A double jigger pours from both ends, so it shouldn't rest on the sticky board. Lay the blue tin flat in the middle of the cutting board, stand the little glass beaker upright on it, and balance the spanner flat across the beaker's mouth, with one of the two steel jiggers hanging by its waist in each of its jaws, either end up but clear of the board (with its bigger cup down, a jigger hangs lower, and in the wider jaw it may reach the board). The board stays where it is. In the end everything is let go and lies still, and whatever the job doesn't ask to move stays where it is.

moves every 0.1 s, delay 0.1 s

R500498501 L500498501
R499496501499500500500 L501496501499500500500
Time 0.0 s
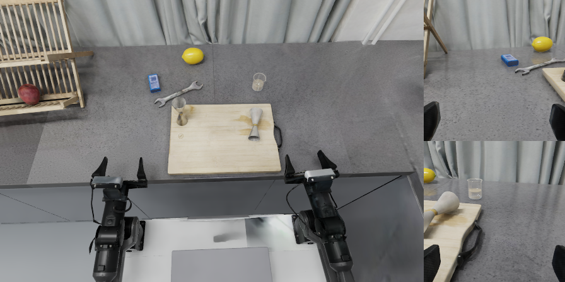C563 R568684334488511599599500512100 L427683328497505600600508502100

R498486506496499500500 L502485506494501498500
R496476510493498499500 L504474510490501497500
R494456524490498499492 L505453523486501495491
R492444536488497499492 L508440535484501494491
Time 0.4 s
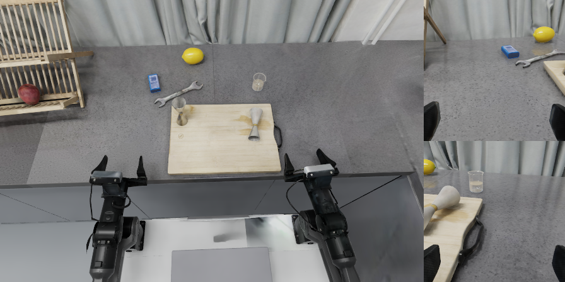C563 R567682337487522597599500513096 L427679330497518598600507501096

R489444552486497499491 L510439550482500493490
R486449562486496499494 L512444560481499492493
R483462569486495498493 L513457569481497493491
R482472572487495498495 L513466573482496495494
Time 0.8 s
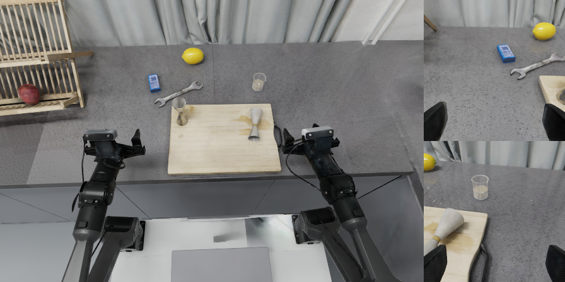C563 R561668355484541590598501517086 L429664349499542591600498502084

R481485573488496498493 L514479575483495496492
R480493572488497498495 L515488574484495497494
R478503569489497498494 L515498571486494498493
R479508566490497498500 L515504569487493499495
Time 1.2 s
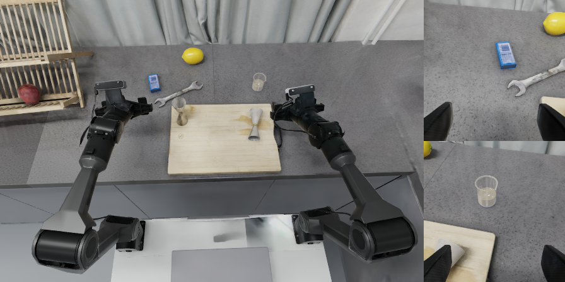C563 R554672380483559579598501521077 L433665375496564577599495509074

R480513559492497498500 L514512564488493500493
R480513554493497497500 L514516560489493500495
R484507541496498498500 L513518552490493501500
R487499531498498499500 L512517545492492501500
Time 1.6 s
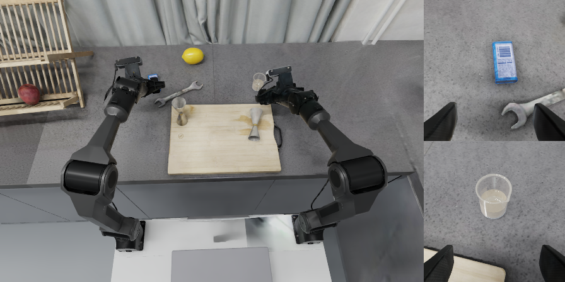C563 R546687398483572567597501524076 L437680398491578562598497517068

R493487518 L509509533495493501500
R496477510504499500500 L506500523497494501500
R498470504506499500500 L503485512501496501500
R499467502506499501500 L501473504503497501500
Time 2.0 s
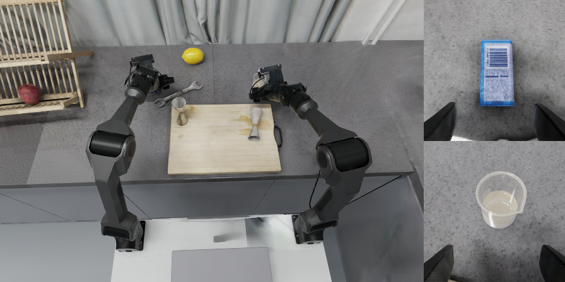C563 R544692403483575564597501524076 L439695409487584552597501523068

R500466501507499501500 L499465499505498501500
R499466500507499500500 L498461497506499501500
R500466500507499500500 L498460496506499501500
R500466500507500501500 L498460496506499501500
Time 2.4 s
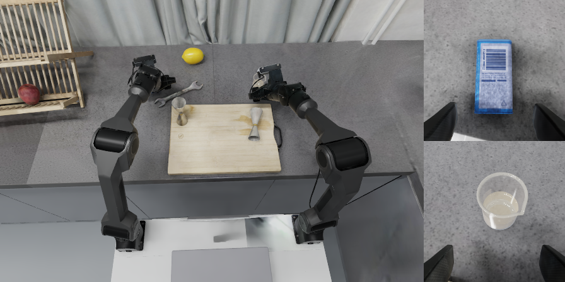C563 R544692403483575564597501525076 L440696410486585551597501524068

R500470500506500501500 L498460496506499501500
R500478500504500501500 L498460496506499500500
R500489500 L498464496506499500500
R500496499 L499471497505500500500
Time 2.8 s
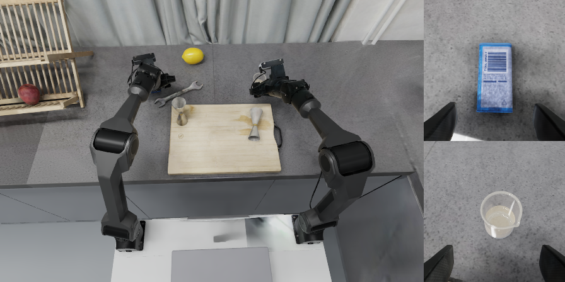C563 R544684403482571568597501525076 L439691409485583553597501524068

L499483498
L500494499
hold
hold
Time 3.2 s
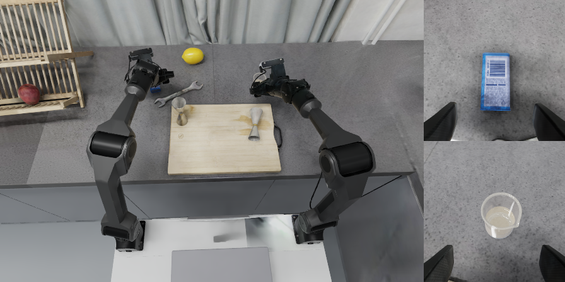C563 R544684403482571568597501525076 L439686409485582556597501525068

hold
R501505506 L498504503
R501509511501501500500 L497507506500499500500
R501516519 L495513512
R500522524 L493520517
R499524526 L494526520
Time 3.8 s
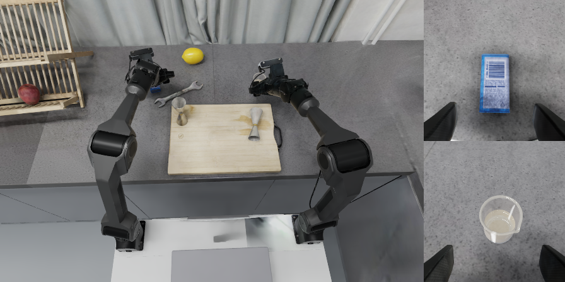C563 R543688407482571568597500525076 L439689411485582556597501524068

R499523526 L493528522
R499519524 L495525521
R499516522 L495522519
R500511518 L496516515
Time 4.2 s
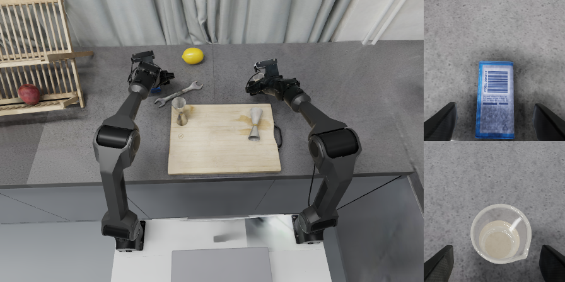C563 R541696414483572567597500525076 L438697416485582555597501525068

R500507514 L497512513
R501503510502501500460 L497507509502500500464
R501500507502501500460 L497504507502500500464
R502498505502501500476 L497502505501500499479
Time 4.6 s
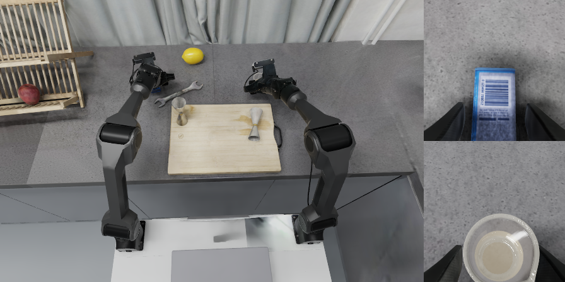C563 R541698417483572567597500524043 L437700419485582555597501525039

R501498503502500501494 L497502503501500499493
R501498503502500501494 L498502503500500499493
R501497503502500500494 L498502503500500499493
R502498502501500500504 L499502502
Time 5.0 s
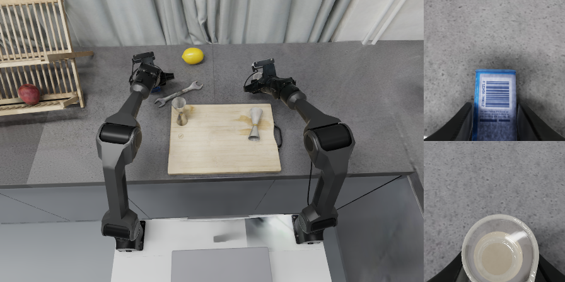C563 R541698417483572568597500524043 L436700419485582556597501525039

R502498502 L500502501
R502496501 L500500500
R501495501 L500498500
R500487500 L501489500
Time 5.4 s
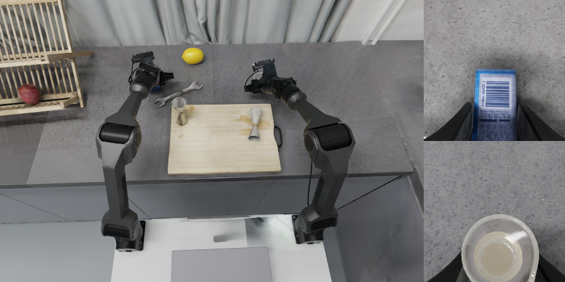C563 R541698417483571568597500524043 L436700419485582556597500525039

R500479500 L501481500
R502474495 L511473500501502500490
R504470491 L520468499502505500490
R507472482500498500500 L538472500503509500504
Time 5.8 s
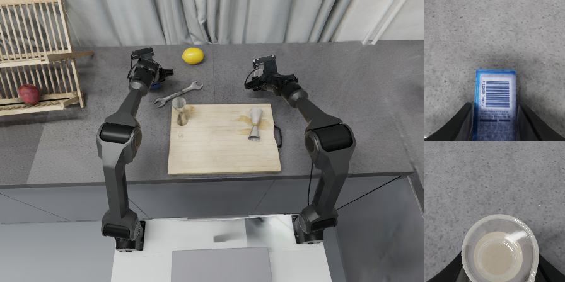C563 R542693417483571568597500524043 L437694421486581556597500524039

R508476475500496500500 L555477500504514499500
R510480462500494500500 L572481497505518499490
R511485452499493499500 L581484493506521499490
R510485444498491499500 L584485484506522498504
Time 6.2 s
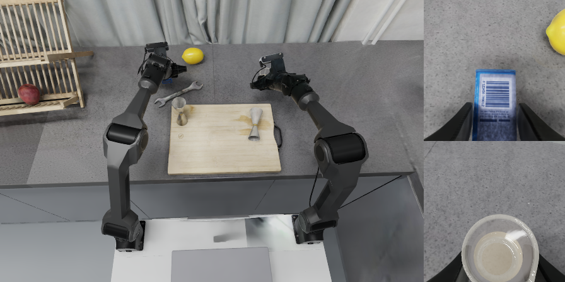C563 R546684407479570569596500529043 L457690421497579561600499506039

R508485439498490500500 L585482479507522498500
R503488435497489500500 L581482469506523498490
R499492433496488500500 L577480460505523498490
R492497432496488500500 L571480450504523498504
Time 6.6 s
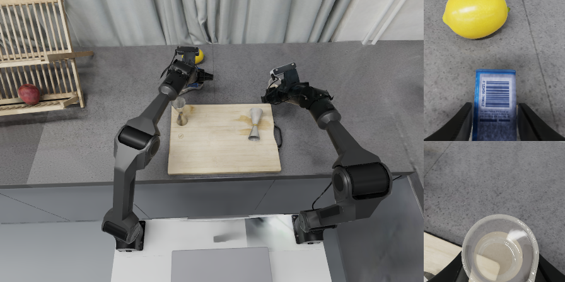C563 R550676387473569567592498539043 L484689414513578562598499481039

R488501432495487501500 L565479443503522498500
R481506432494487501500 L555483435502522499490
R476509433493487502500 L547486429501522500490
R470513435493487502500 L534492423500521500504
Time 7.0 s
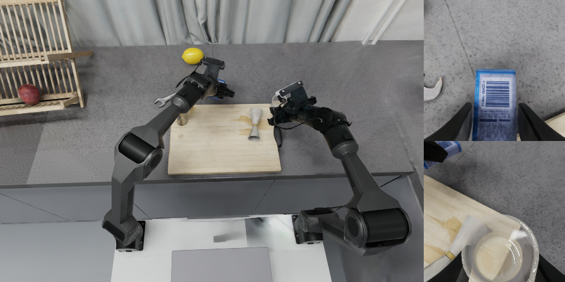C563 R548671365465568565586496550043 L503686395526578557590500457039

R466517436492486502500 L525497420499520501500
R465521441491488501500 L513502422498518501490
R465523446491489501500 L505506426498516502490
R469523456491492501500 L499512442498513501504
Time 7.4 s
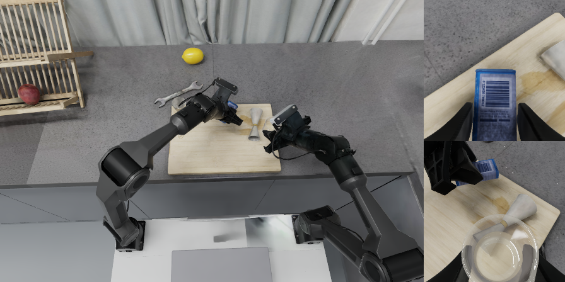C563 R538671345455567560578496563043 L508686369535581548579502439039

R474523465491494500500 L498517455498509501500
R480521477492497499500 L499520473498506500490
R485519486493498498500 L502522485499503499490
R490517494494499498500 L504518493499502498504
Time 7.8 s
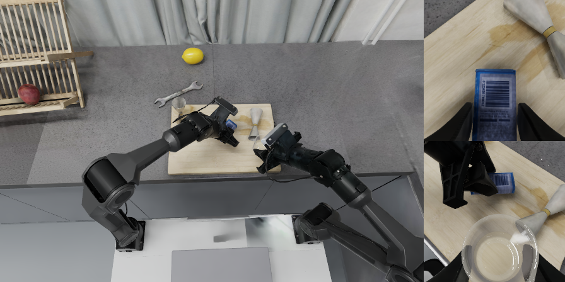C563 R531674334451568555574499568043 L507692358537582543574503433039

R494516498495499497500 L505515495
R496515500495500497500 L505511497499500499490
R497515501495500496500 L504509497
R497515502495500496500 L504507497499500499514
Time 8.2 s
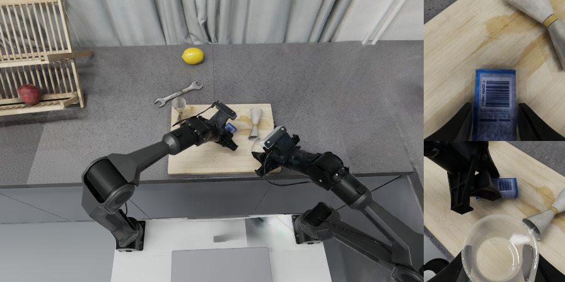C563 R531674333450568554574500568043 L507694358538582543573502432039

R497515502495500496500 L504508497499500499507
R497515502495499496500 L504507497498500500521
R497513501496500497500 L503507497498500500516
R498510501497500498500 L502505497498500500509
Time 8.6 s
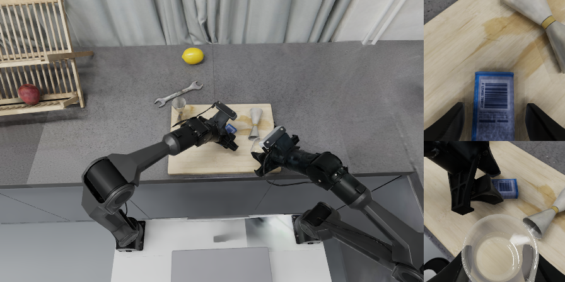C563 R530675333451569553573500568043 L508694358539581544573502432063

R499506500 L501503497
R500503501 L499494496
L497487495
L489478494
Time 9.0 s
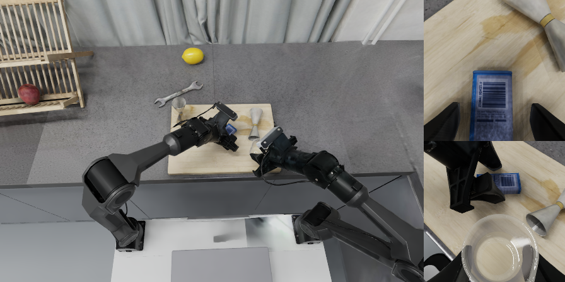C563 R530677333452571552573500568043 L507694357538582543573502432063

L483469494
L470472494
L458480493501502499500
L444492494501503500500
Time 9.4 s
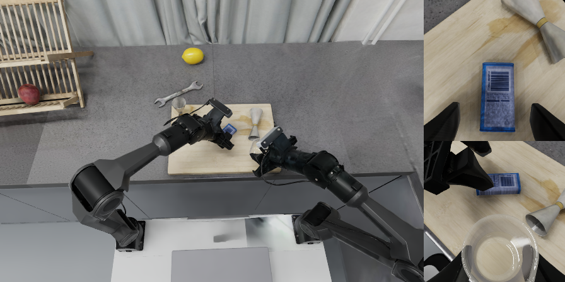C563 R530677333452570552573500568043 L500685355540581544573501432063

L436501494501505501500
L435504500501506501500
L436505505501507500500
L441505515501508499500
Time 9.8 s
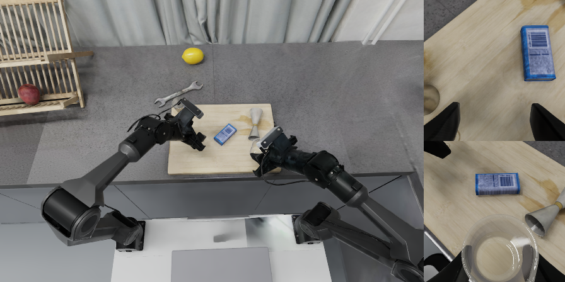C563 R530677333452570552573500568043 L477684354541580544570504428063

L445505522500509499500
L454504536500510498500
L462504547500511497500
L475503560499511495500
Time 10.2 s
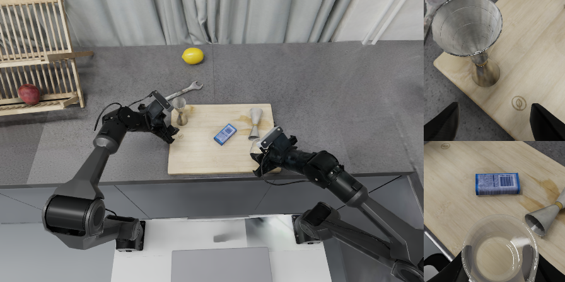C563 R530677333452570552573500568043 L457684366543579544564508423063

L486502565499511494500
L498501565498509493500
L506499562498508493500
L512497549498507493500
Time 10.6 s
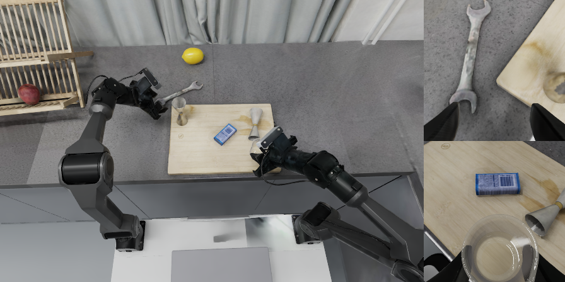C563 R530677333452570552573500568043 L450686390546578542557510418063

L515496537498507493500
L514495519497505493500
L513493506497504493500
L512492497497503494500
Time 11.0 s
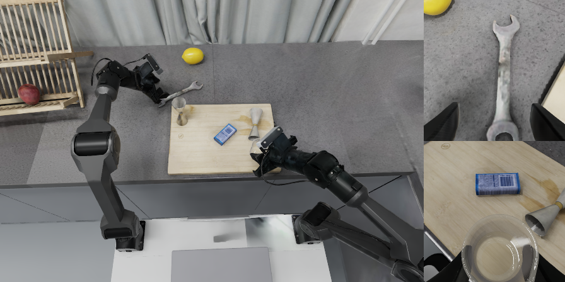C563 R530677333452570552573500568043 L450688402549577540554510416063

L511491494497503494500
L511491493497502494500
L511491492497502494500
L511491492497502494500
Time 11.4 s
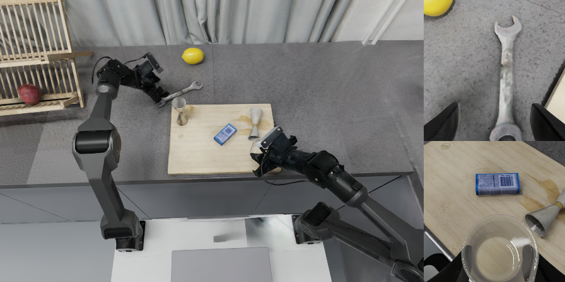C563 R530677333452570552573500568043 L450688403549577540554510416063

L511491492497502494500
L510492493498502494500
L508493496499501496500
L505495498
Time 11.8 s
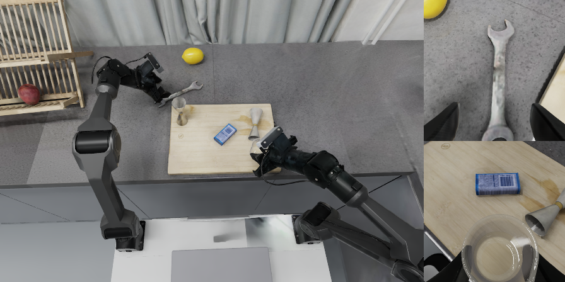C563 R530677333452570552573500568043 L452687401553576538553505415063

L502496499
L501497499
L500498499
L500498500
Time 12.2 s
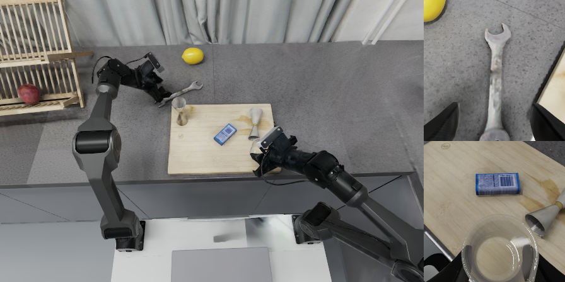C563 R530677333452570552573500568043 L453686401553576537553505415063

hold
hold
hold
R499500501 L505505503499500503481
R498500502 L510511506497499506481
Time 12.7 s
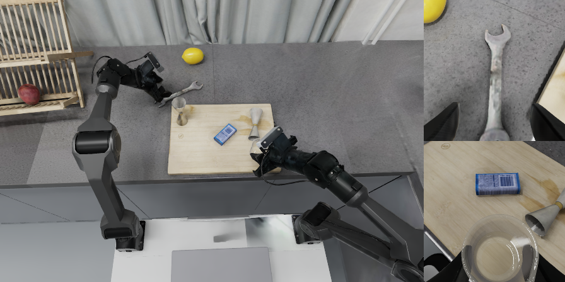C563 R530677333452570552573500568043 L453685401553576538553505415055

R493501507 L517520510497500507483
R489501513 L521530514497500507491
R481501523 L518536516498499505495
R474499530502499501500 L514536517500499503500
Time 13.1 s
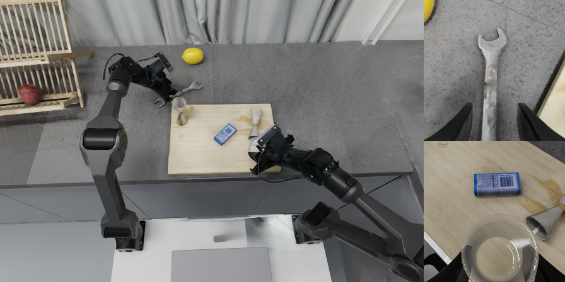C563 R527679337453572551574500568043 L461692404550580534551504414037

R468498537503498501500 L510532515
R465498540503498501500 L508528514
R465497538504498502500 L506522511
R467496535504498502500 L505518508
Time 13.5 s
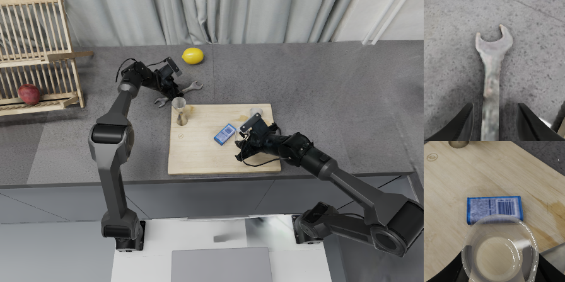C563 R517683349454573550573499568043 L465700407549580534552504415037

R474495527504498502500 L502513506
R479495521503498502500 L500509504
R486497512503499502500 L499507504501500502471
R491499505503499503500 L499506503501500502471
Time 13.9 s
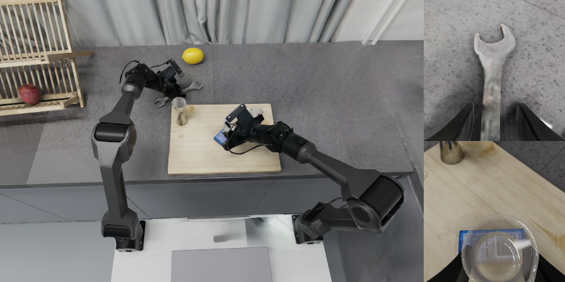C563 R509687357454573550573499569043 L466702408549580535552505415023

R495498501504499503500 L499506503501500502485
R497499499503499502500 L498506503501500502490
R498499498503499502500 L498506502501500502490
R499500496 L498506502501500502490
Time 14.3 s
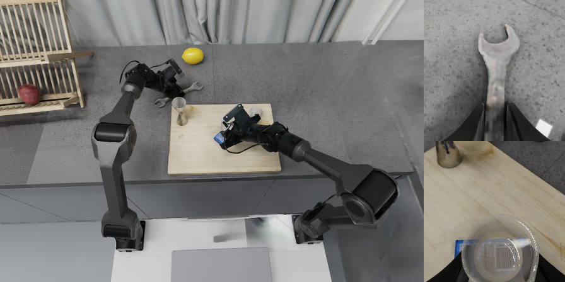C563 R508688359452571552573499568043 L466702408549580535553505415019

R500501495 L499500502
R500501494 L499494502
R501501493 L498486501
R501501493 L498478501
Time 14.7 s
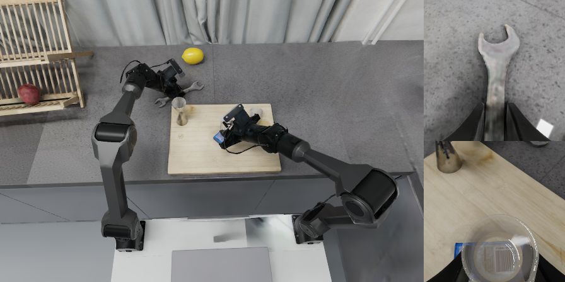C563 R508688360451569553573499568043 L466701408548581535552505415019

R501501493499498499514 L492465500501498500490
R501502493499499499505 L486454500503496500490
R501500494499499499528 L476444495506493500490
R500495497500500500525 L469435492509491500490
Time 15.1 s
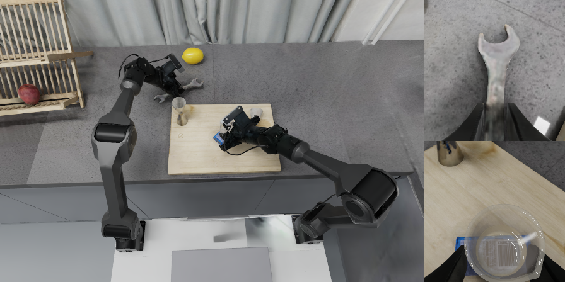C563 R508691358452571551572499569062 L464692408547581535554505416019

R501492498501500500514 L465427484511488499490
R501491499 L465427476511487499490
R504486496 L476431463510488499490
R507483493 L485435455509489499490
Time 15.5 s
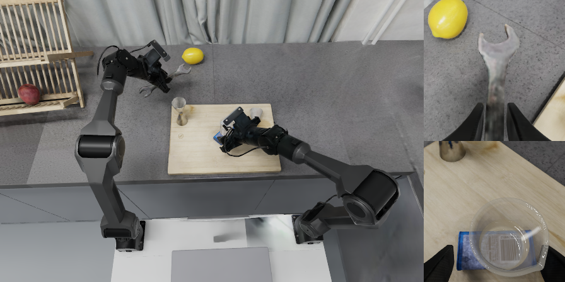C563 R509690357453572551572499569075 L454669400542576549564514424019

R513476489501501501500 L504449447507493498490
R517473486500502501500 L517461442504496498490
R524469490495507502500 L532482442501501498490
R529466497491511503500 L541496444498504499490
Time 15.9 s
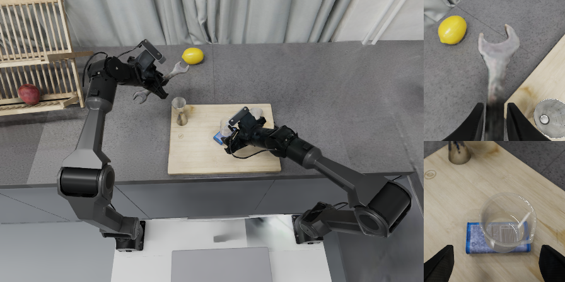C563 R513682352453572551573500568075 L461654379542573554566516427019

R534469510484519506495 L546511448495508500490
R536474519479525508495 L547519452494509501490
R538487527474531509492 L545525455494511502490
R538501531470533510495 L544527457494511503490
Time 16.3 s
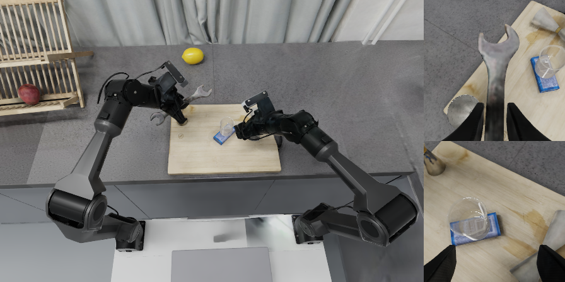C563 R525672358461579547587516546069 L479658358549577541555509417019

R537516531470533510494 L535524467496509503490
R535524529471531510495 L528520476497507503490
R527525523476525508500 L517514490499504502490
R521523517480520507500 L510509500
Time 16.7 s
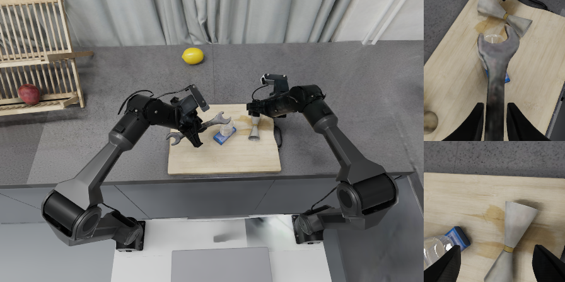C563 R537679370470589534595531505063 L490665345551581528544504410019

R512515509487512505500 L504506507
R506508503491507504500 L502504510502498501490
R502502498495503503500 L501503512503498501490
R500499496496502502500 L500503512503498501490
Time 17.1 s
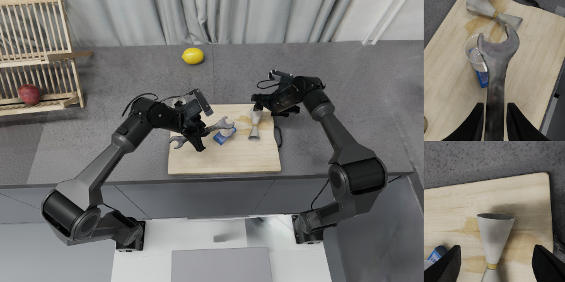C563 R540683373471591529594533491063 L491665344551581528543503410019

R500499496497501502500 L501503512503498501490
R500499496497501502500 L501503512503498501490
R499499495497500501500 L501503510
R499499496 L501503507
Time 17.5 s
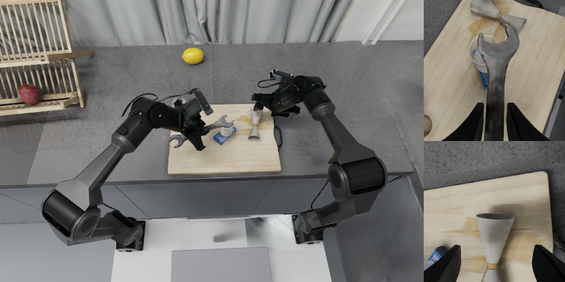C563 R540683373470591528594534490063 L491665346551581530544506411019

R499499498 L501503504
R500500499 L501501503
hold
hold
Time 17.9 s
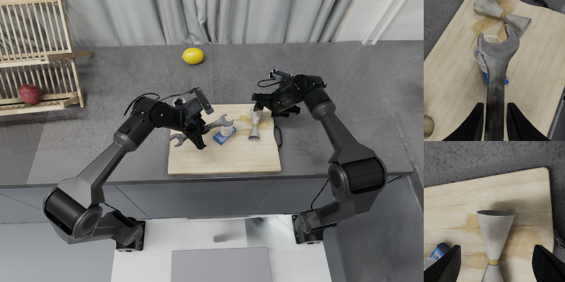C563 R540682372470592527594534490063 L491666347550581530545506411019

hold
hold
hold
hold
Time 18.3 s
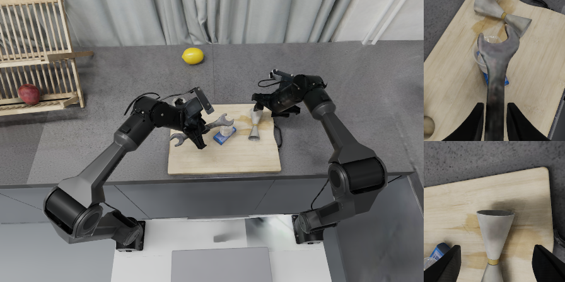C563 R540682372470592527594534489063 L491666347550581531545506411019

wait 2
R497502501497500497500
R494505503494499494500
R491514506493499491500
R489522508493499489500
R491527507494500491500
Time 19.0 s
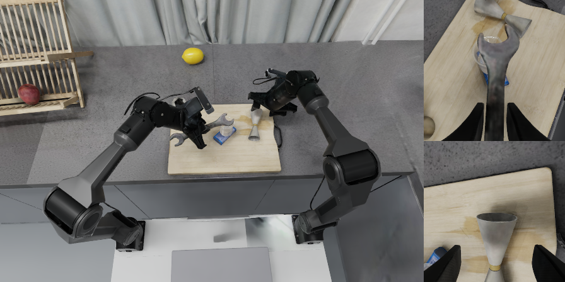C563 R537686375477595520596526487063 L491666347550581531545506411019

R494528505495500494500
R497522504498499497500
R498516505
R499510502
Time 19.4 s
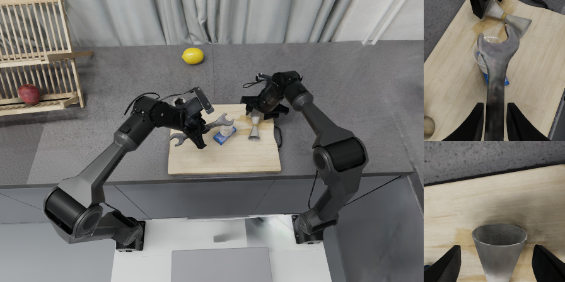C563 R535695376480597515597522486063 L491666347550581531545506411019

R499507500
R499503499501498498469
R500502498501498498469
R500501498501498498484
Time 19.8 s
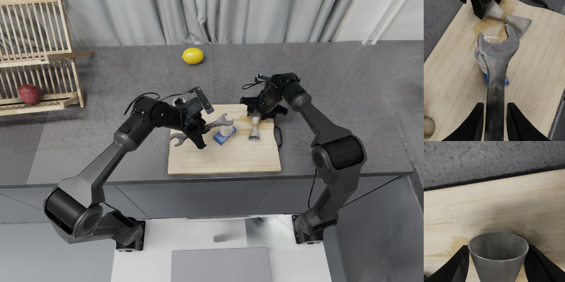C563 R535696377480597516596522485044 L491666347550581531545506411019

R500501498501498498488
R500501498501498498488
R500501498501498498488
R500499498
R501497498
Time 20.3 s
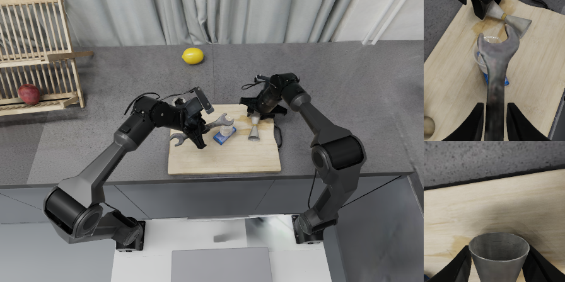C563 R535696377481597516597521486044 L491666347550581531545506411019

R501489499
R502481499
R502470507506500500490 L503501502
R503463514512501501490 L507502504
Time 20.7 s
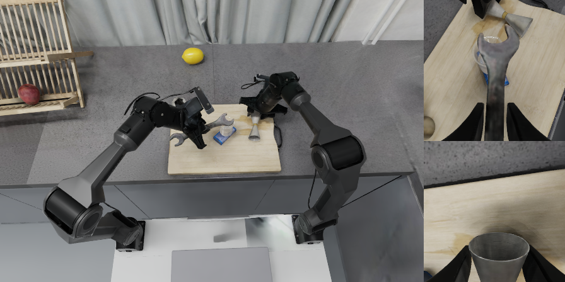C563 R535694377482597516597521488044 L491666347550581531545506411019

R505456530524501502490 L522504513499499499490
R507451544534501502490 L536506521
R509442554544500502490 L546509526499499498490
R513437557550499500490 L548510528499499498490
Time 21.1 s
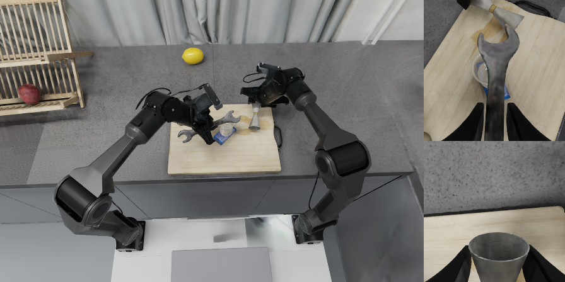C563 R535682388478588543596526494044 L500668353550581529545504411019

R513432550554497499490 L535511521
R513429543556496498490 L522511513
R509433528555494496490 L510509506
R506438516554493495490 L504506503503499498490
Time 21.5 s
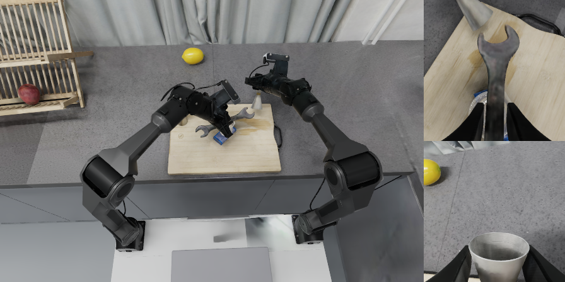C563 R537669401475556579596524514044 L510675360550582528546502411019

R501452497550490496490 L501503500503499498490
R495462483547487497490 L500503499
R489477466541485499490 L499500498
R487487456536484500490 L498499497
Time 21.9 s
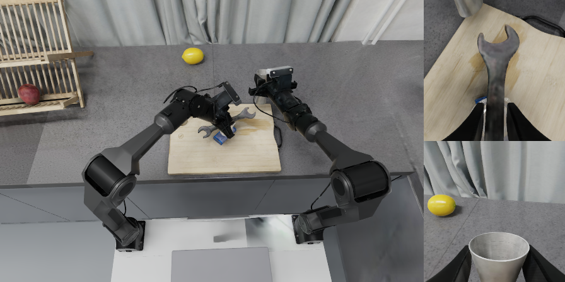C563 R537668396466522591594509533044 L511677361551581530547503412019

R489489456529487501490 L497499496
R491488460524489502490 L497499495
R494482474519493504490 L497499495500501500514
R497478485515496504490 L497500496500501500505
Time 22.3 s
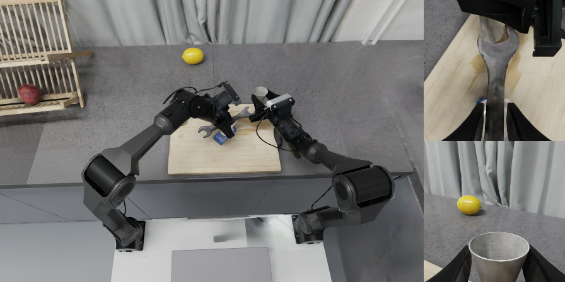C563 R535672382454506588589502546044 L510677361551580531548503412022

R499478494511498504490 L498499497500501500506
R500477498510499504490 L499497498
R500477500509499504490 L499495499
R500477500509499504490 L499495499
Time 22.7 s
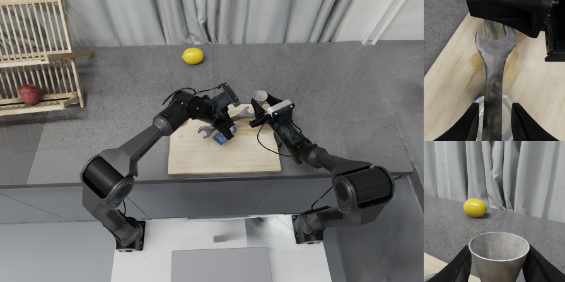C563 R534672381453504588588501547044 L510677360551580530547504412028

R500477501509499504490 L496489499
R501477501509499504490 L493482499
R501480501508499504490 L486475500501497499500
R500484501506500503490 L480471500502494498500
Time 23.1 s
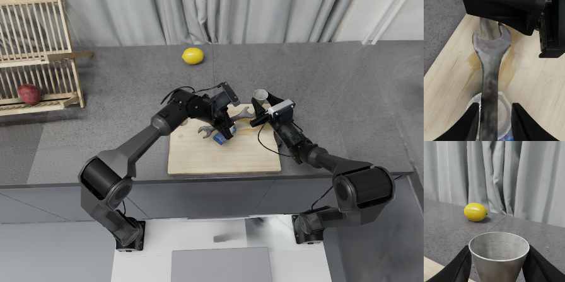C563 R535669380452499588588500548044 L509673358552580530546503411028

R499489501504500502490 L465477503504486495514
R500494501 L453484506505480493514
R500497501 L438493509507472490522
L429496513509468489516
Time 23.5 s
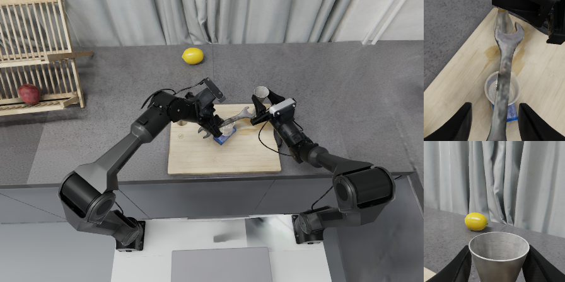C563 R534667381452495587587500549044 L494666356550575543562504421049

L426497515510466488522
L427497515511466488515
L440497514510472490509
L452498514508477492500
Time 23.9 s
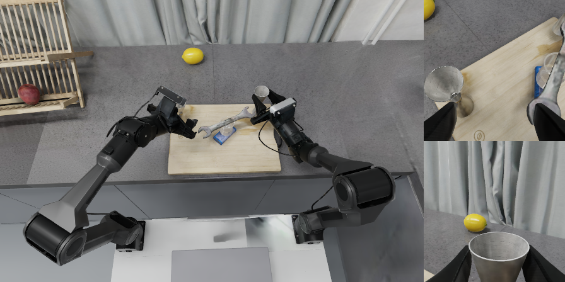C563 R535666381452495588588501548044 L470665356538563568586501450071

L471499513506485496500
L483500512504491498500
L492501511503496500500
L497501511502498501500
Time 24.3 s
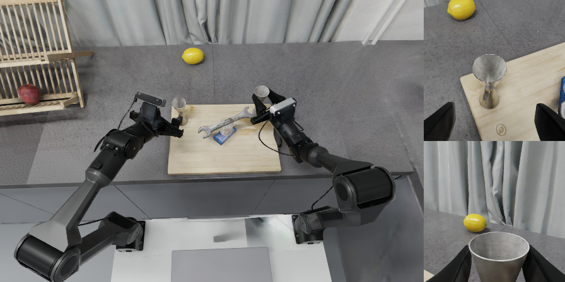C563 R535666381452495588588501548044 L462664356532559574592499461072

L499502511
L500502510
L500502510
L500502510
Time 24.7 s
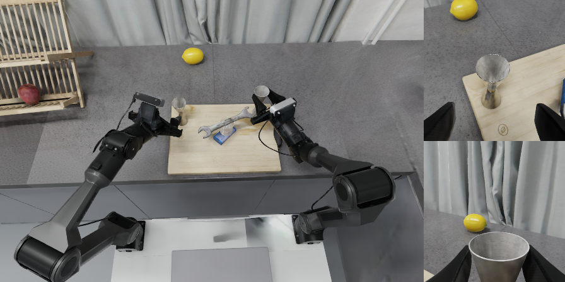C563 R535666381452495588588501548044 L462664357532558575592499461072

L500502509
L500503507
L500502505
L500500503
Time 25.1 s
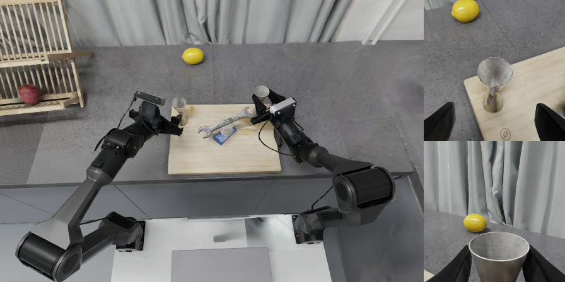C563 R535666381452495588588501548044 L462665358531558575592500462072

hold
L500498500
L501498500
hold
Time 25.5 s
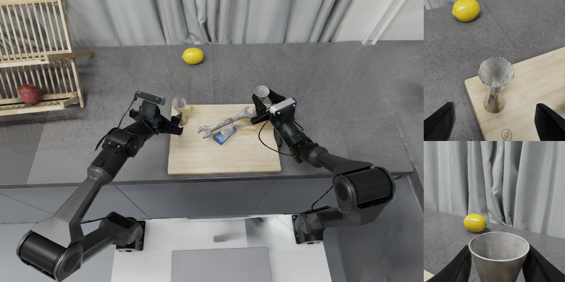C563 R535666381452495588588501548044 L462665359531558575592501462072

hold
hold
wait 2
L502504505
L505507510
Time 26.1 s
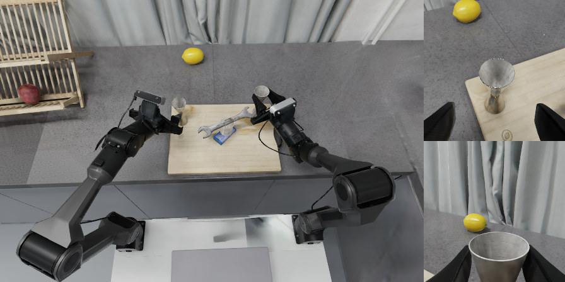C563 R535667381452495588588501548044 L462665359531558576593500462072

L508512517
L510515522
L511516523
L511515523
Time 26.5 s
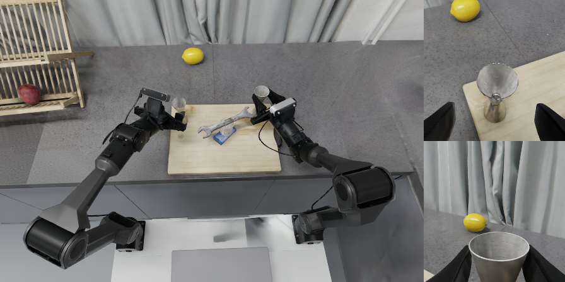C563 R535667381452495588588501548044 L465670366530559575593500462072

L510512521
L509510518
L507506513
L506503510
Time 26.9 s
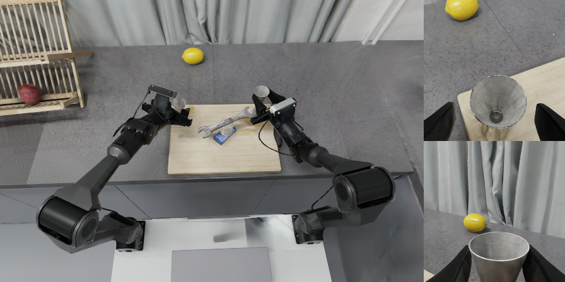C563 R535667381452495588588501548044 L467676373530559575593501462072

L504500505502500499460
L502497502502500499460
L500496500502500499475
L500496499502501500489
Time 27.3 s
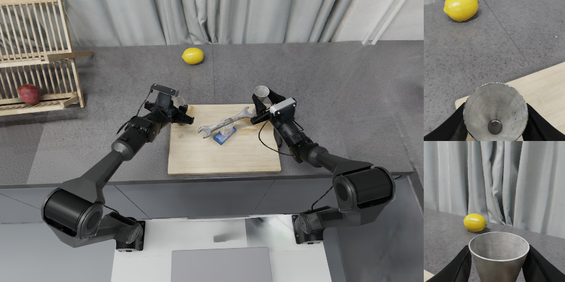C563 R535667381452495588588501548044 L468677375530559575593500463044

L500496498502501500489
L500496498501501500489
L499497498
L499497498
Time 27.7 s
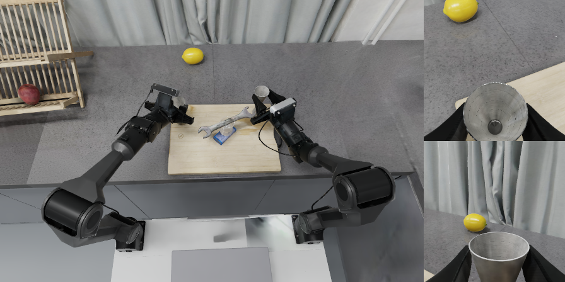C563 R535667381452495588588501548044 L468676375531558575592501462044

L500495498
L500494498
L499486498
L498478498
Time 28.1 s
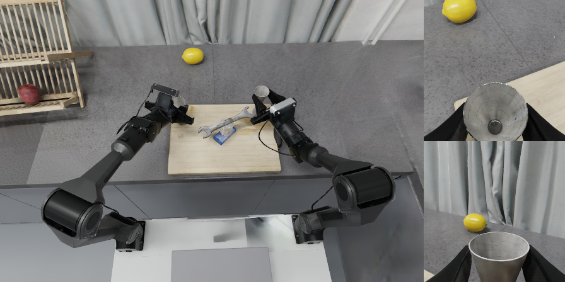C563 R535667381452495588588501548044 L468676374531558575592501461044

L494470493
L491466488501502499490
L484468473501505500490
L480472461500508500490
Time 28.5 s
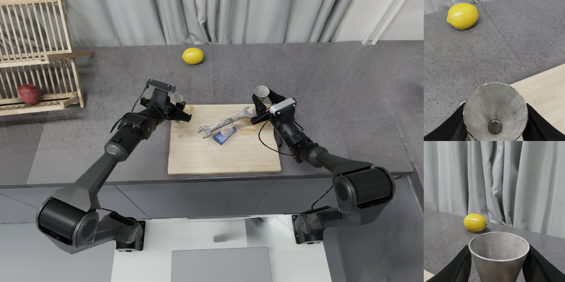C563 R535667381452495588588501548044 L466666371532558575592501460044

L489480444500513500490
L500491431498518500490
L525508434497519500490
L544520443497519500490
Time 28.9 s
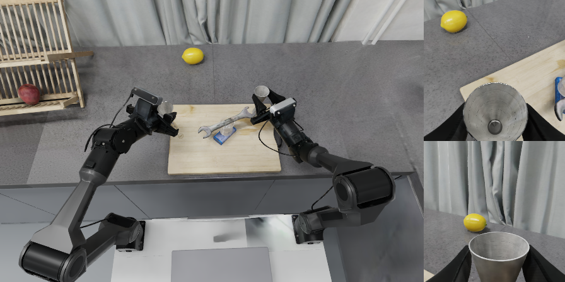C563 R535667381452495588588501548044 L464659351544555571584503446044

L547525461496514499490
L541524477497508499490
L527516490498503499490
L517511497
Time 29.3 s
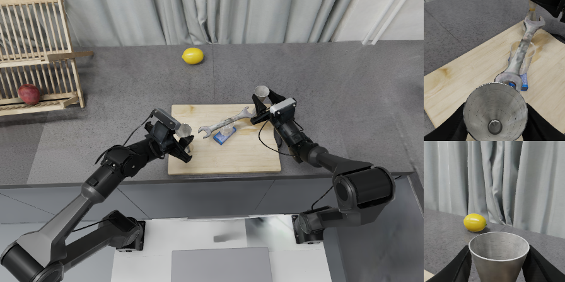C563 R535667381452495588588501548044 L478665340554555564576502435044

L509509501
L506509502497501501490
L504509502497501501490
L504508502
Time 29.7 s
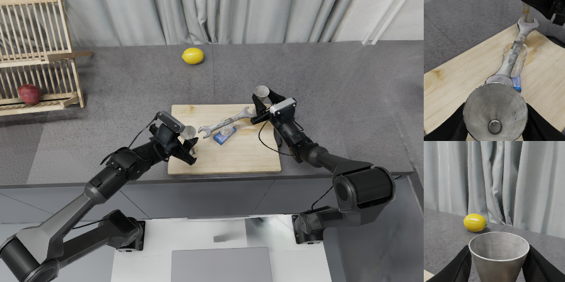C563 R535667381452495588588501548044 L480665340555555563575501434044

L504508503
L503508503
L502506502
L502503501
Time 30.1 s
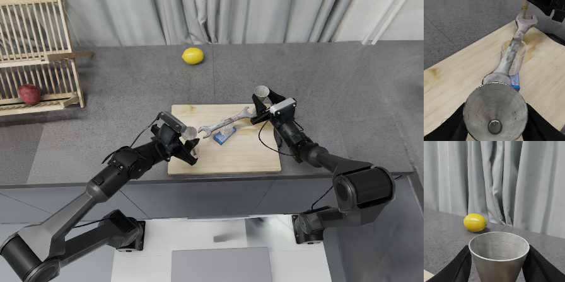C563 R535667381452495588588501548044 L480667340554557562575500434044

hold
hold
hold
hold
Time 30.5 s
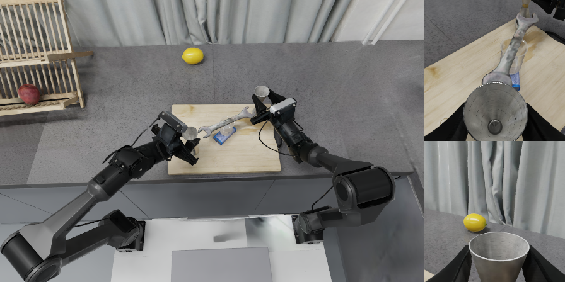C563 R535667381452495588588501548044 L481668340554557562575500434044

R499500500 L499500501
R499500500 L499500502501500501490
R497499498 L500501504
R495498497500500501490 L501502505502500502490
R492498493 L506501508502501502490
R490497490 L510500509
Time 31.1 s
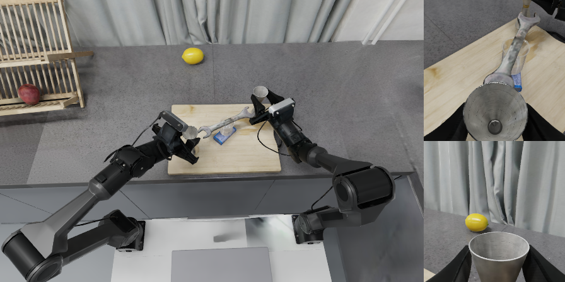C563 R533666380452495588588502548044 L481669342553558562575502434044

R489498487 L513498511
R488501485 L516495511
R489503485 L515494511
R489504486 L514493510
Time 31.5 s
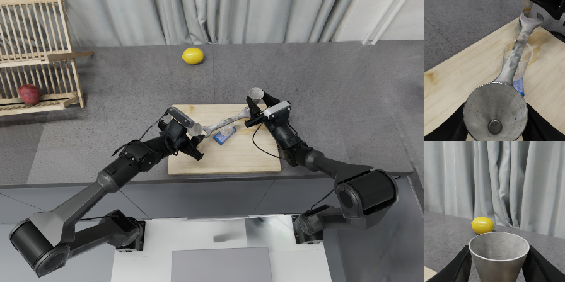C563 R528665376452494587587502548044 L485670346552559562575502434044

R492504489 L511493508
R494503491 L509493505
R496505493 L506495503
R497508494 L504496502
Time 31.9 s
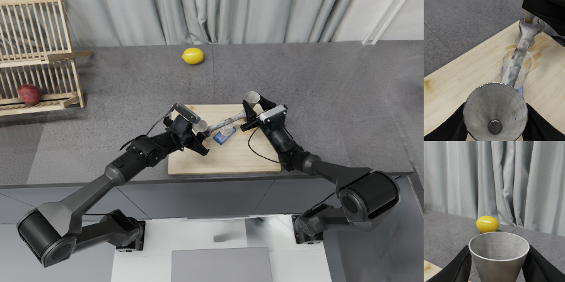C563 R526665374453494588588502548044 L488670348552559562575502434044

R498512495 L503499501
R499514496 L502502500
R500515497 L501504499
R500515498 L500505498
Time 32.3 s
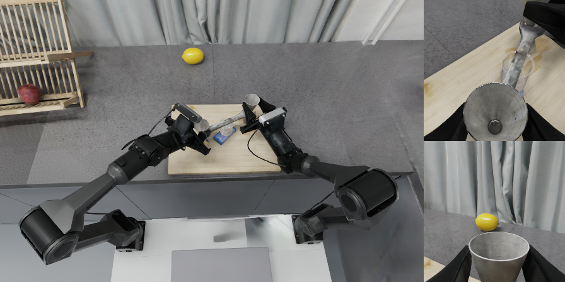C563 R527668373453494588588502547044 L489671349553558562575502434044

R499512498 L500503498
R499511499 L500502498
R499510498 L500502497
R499508497 L499502497
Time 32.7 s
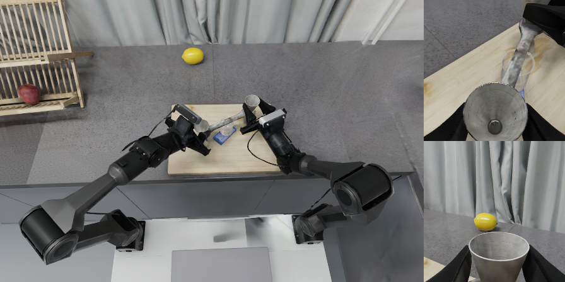C563 R527669374454493588589502546044 L489672349553557563575502434044

R498507497 L499501497
R498506497 L500501497
R498506497 L499501497
R498506497 L499501497
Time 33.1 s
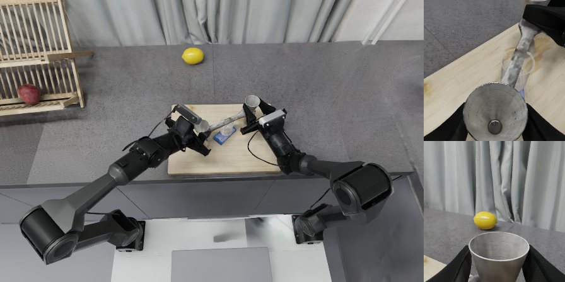C563 R527670374453493588588502547044 L489672349553557563575503434044

R498505498 L499501498
R498505498 L499500498
R498504499
R498504499
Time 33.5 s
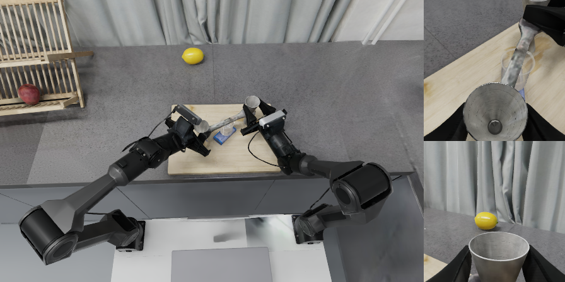C563 R527670373453493588588501548044 L489672349553557563575503434044

R499504499
R499504500
R499503500
R500503500
R500503500
R500503500
R500502500
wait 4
R500501500500501500514 L500501500500500500514
R500500500500501500513 L500501500500500500513
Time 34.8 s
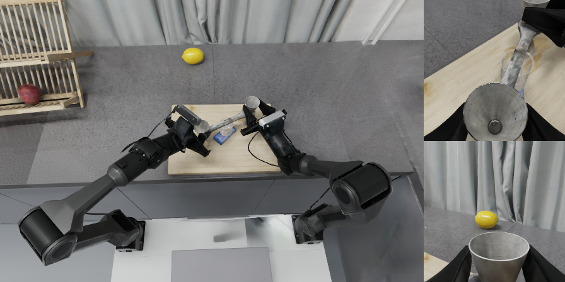C563 R527671373452494588588501548047 L488672349553557563575503434047

R500498500500501501528 L500499501500500500529
R502490502503501502521 L501496501501500500522
R504488500503501502510 L501495501501500499511
R505487499503501502500 L500493501
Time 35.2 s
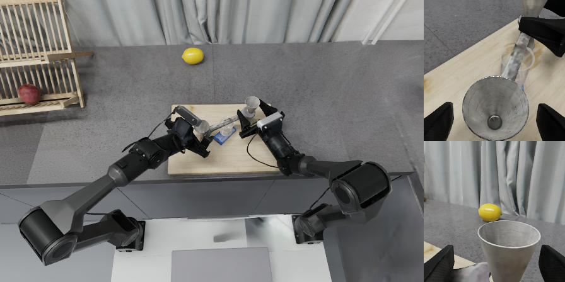C563 R526673372451498587587501549076 L488673348553559562575503434076

R510486489503502502500 L497488497
R514484480504502502500 L493484494
R523483462504502502520 L485473486502500499508
R529483449504502503520 L479465479502500499508
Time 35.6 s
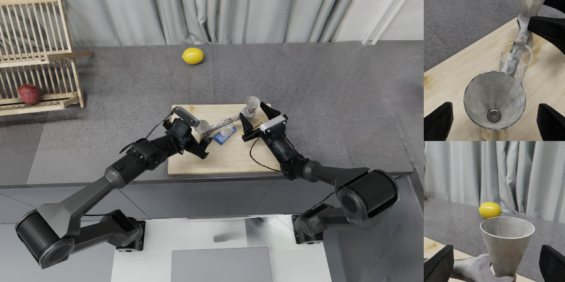C563 R529672365451498587587501549086 L486671345552559561575503434080

R525486457503501503513 L474459474502500499520
R518490470503501502505 L472458472502500499517
R511492487502502502500 L479468480501499499509
R506494496502502502500 L487478488
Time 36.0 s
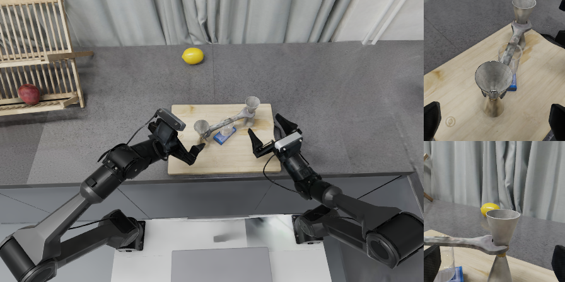C563 R536670353451496587587501549099 L478658336553558562575503433099

R503494501502502502500 L495488496
R503494502502501502500 L499493501
R503493503502501501500 L501495503
R503493503502501502500 L501495503
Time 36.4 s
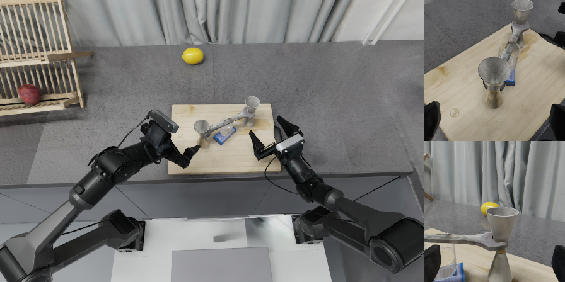C563 R537670353451497587587501549099 L476657334553558562575502434099

R502493502502501502500 L501495504
R501494502 L501495504
R501494502 L501496503
R500495501 L501497503
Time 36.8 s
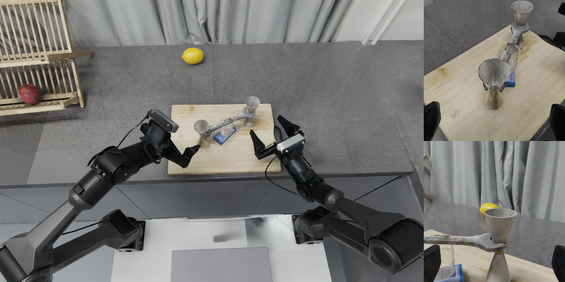C563 R537669353452495587587501548099 L476656334553558562575502434099

R500497501 L501499502
R500498501 L501499502
L501500502
L501500502
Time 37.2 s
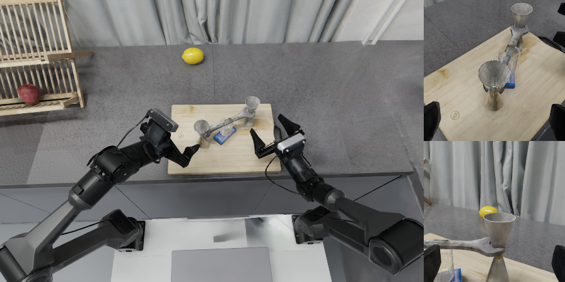C563 R537668353452494588588502548099 L476655334553557563575502434099

hold
hold
hold
hold
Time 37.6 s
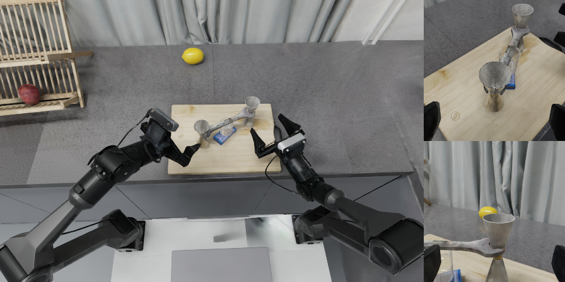C563 R538668353452494588588502548099 L476655334553557563575502434099

hold
hold
hold
hold
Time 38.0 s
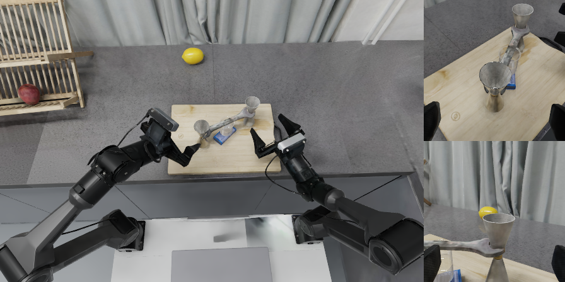C563 R537668353452494588588502548099 L476655335553557563575503434099

hold
hold
hold
hold
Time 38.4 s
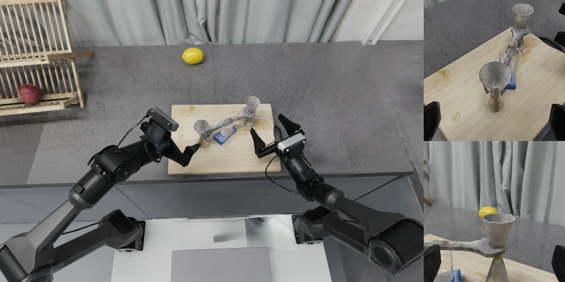C563 R537668353452494588588502548099 L476655335553557563575503434099

hold
hold
hold
hold
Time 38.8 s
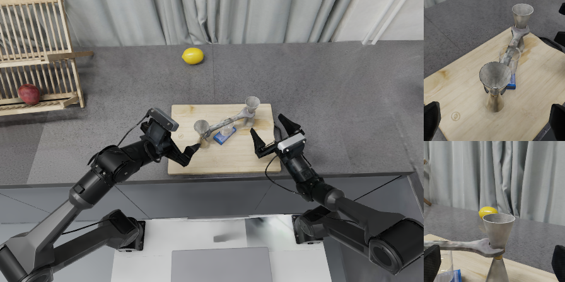C563 R537668353452494588588502548099 L476655335553557563575503434099

done
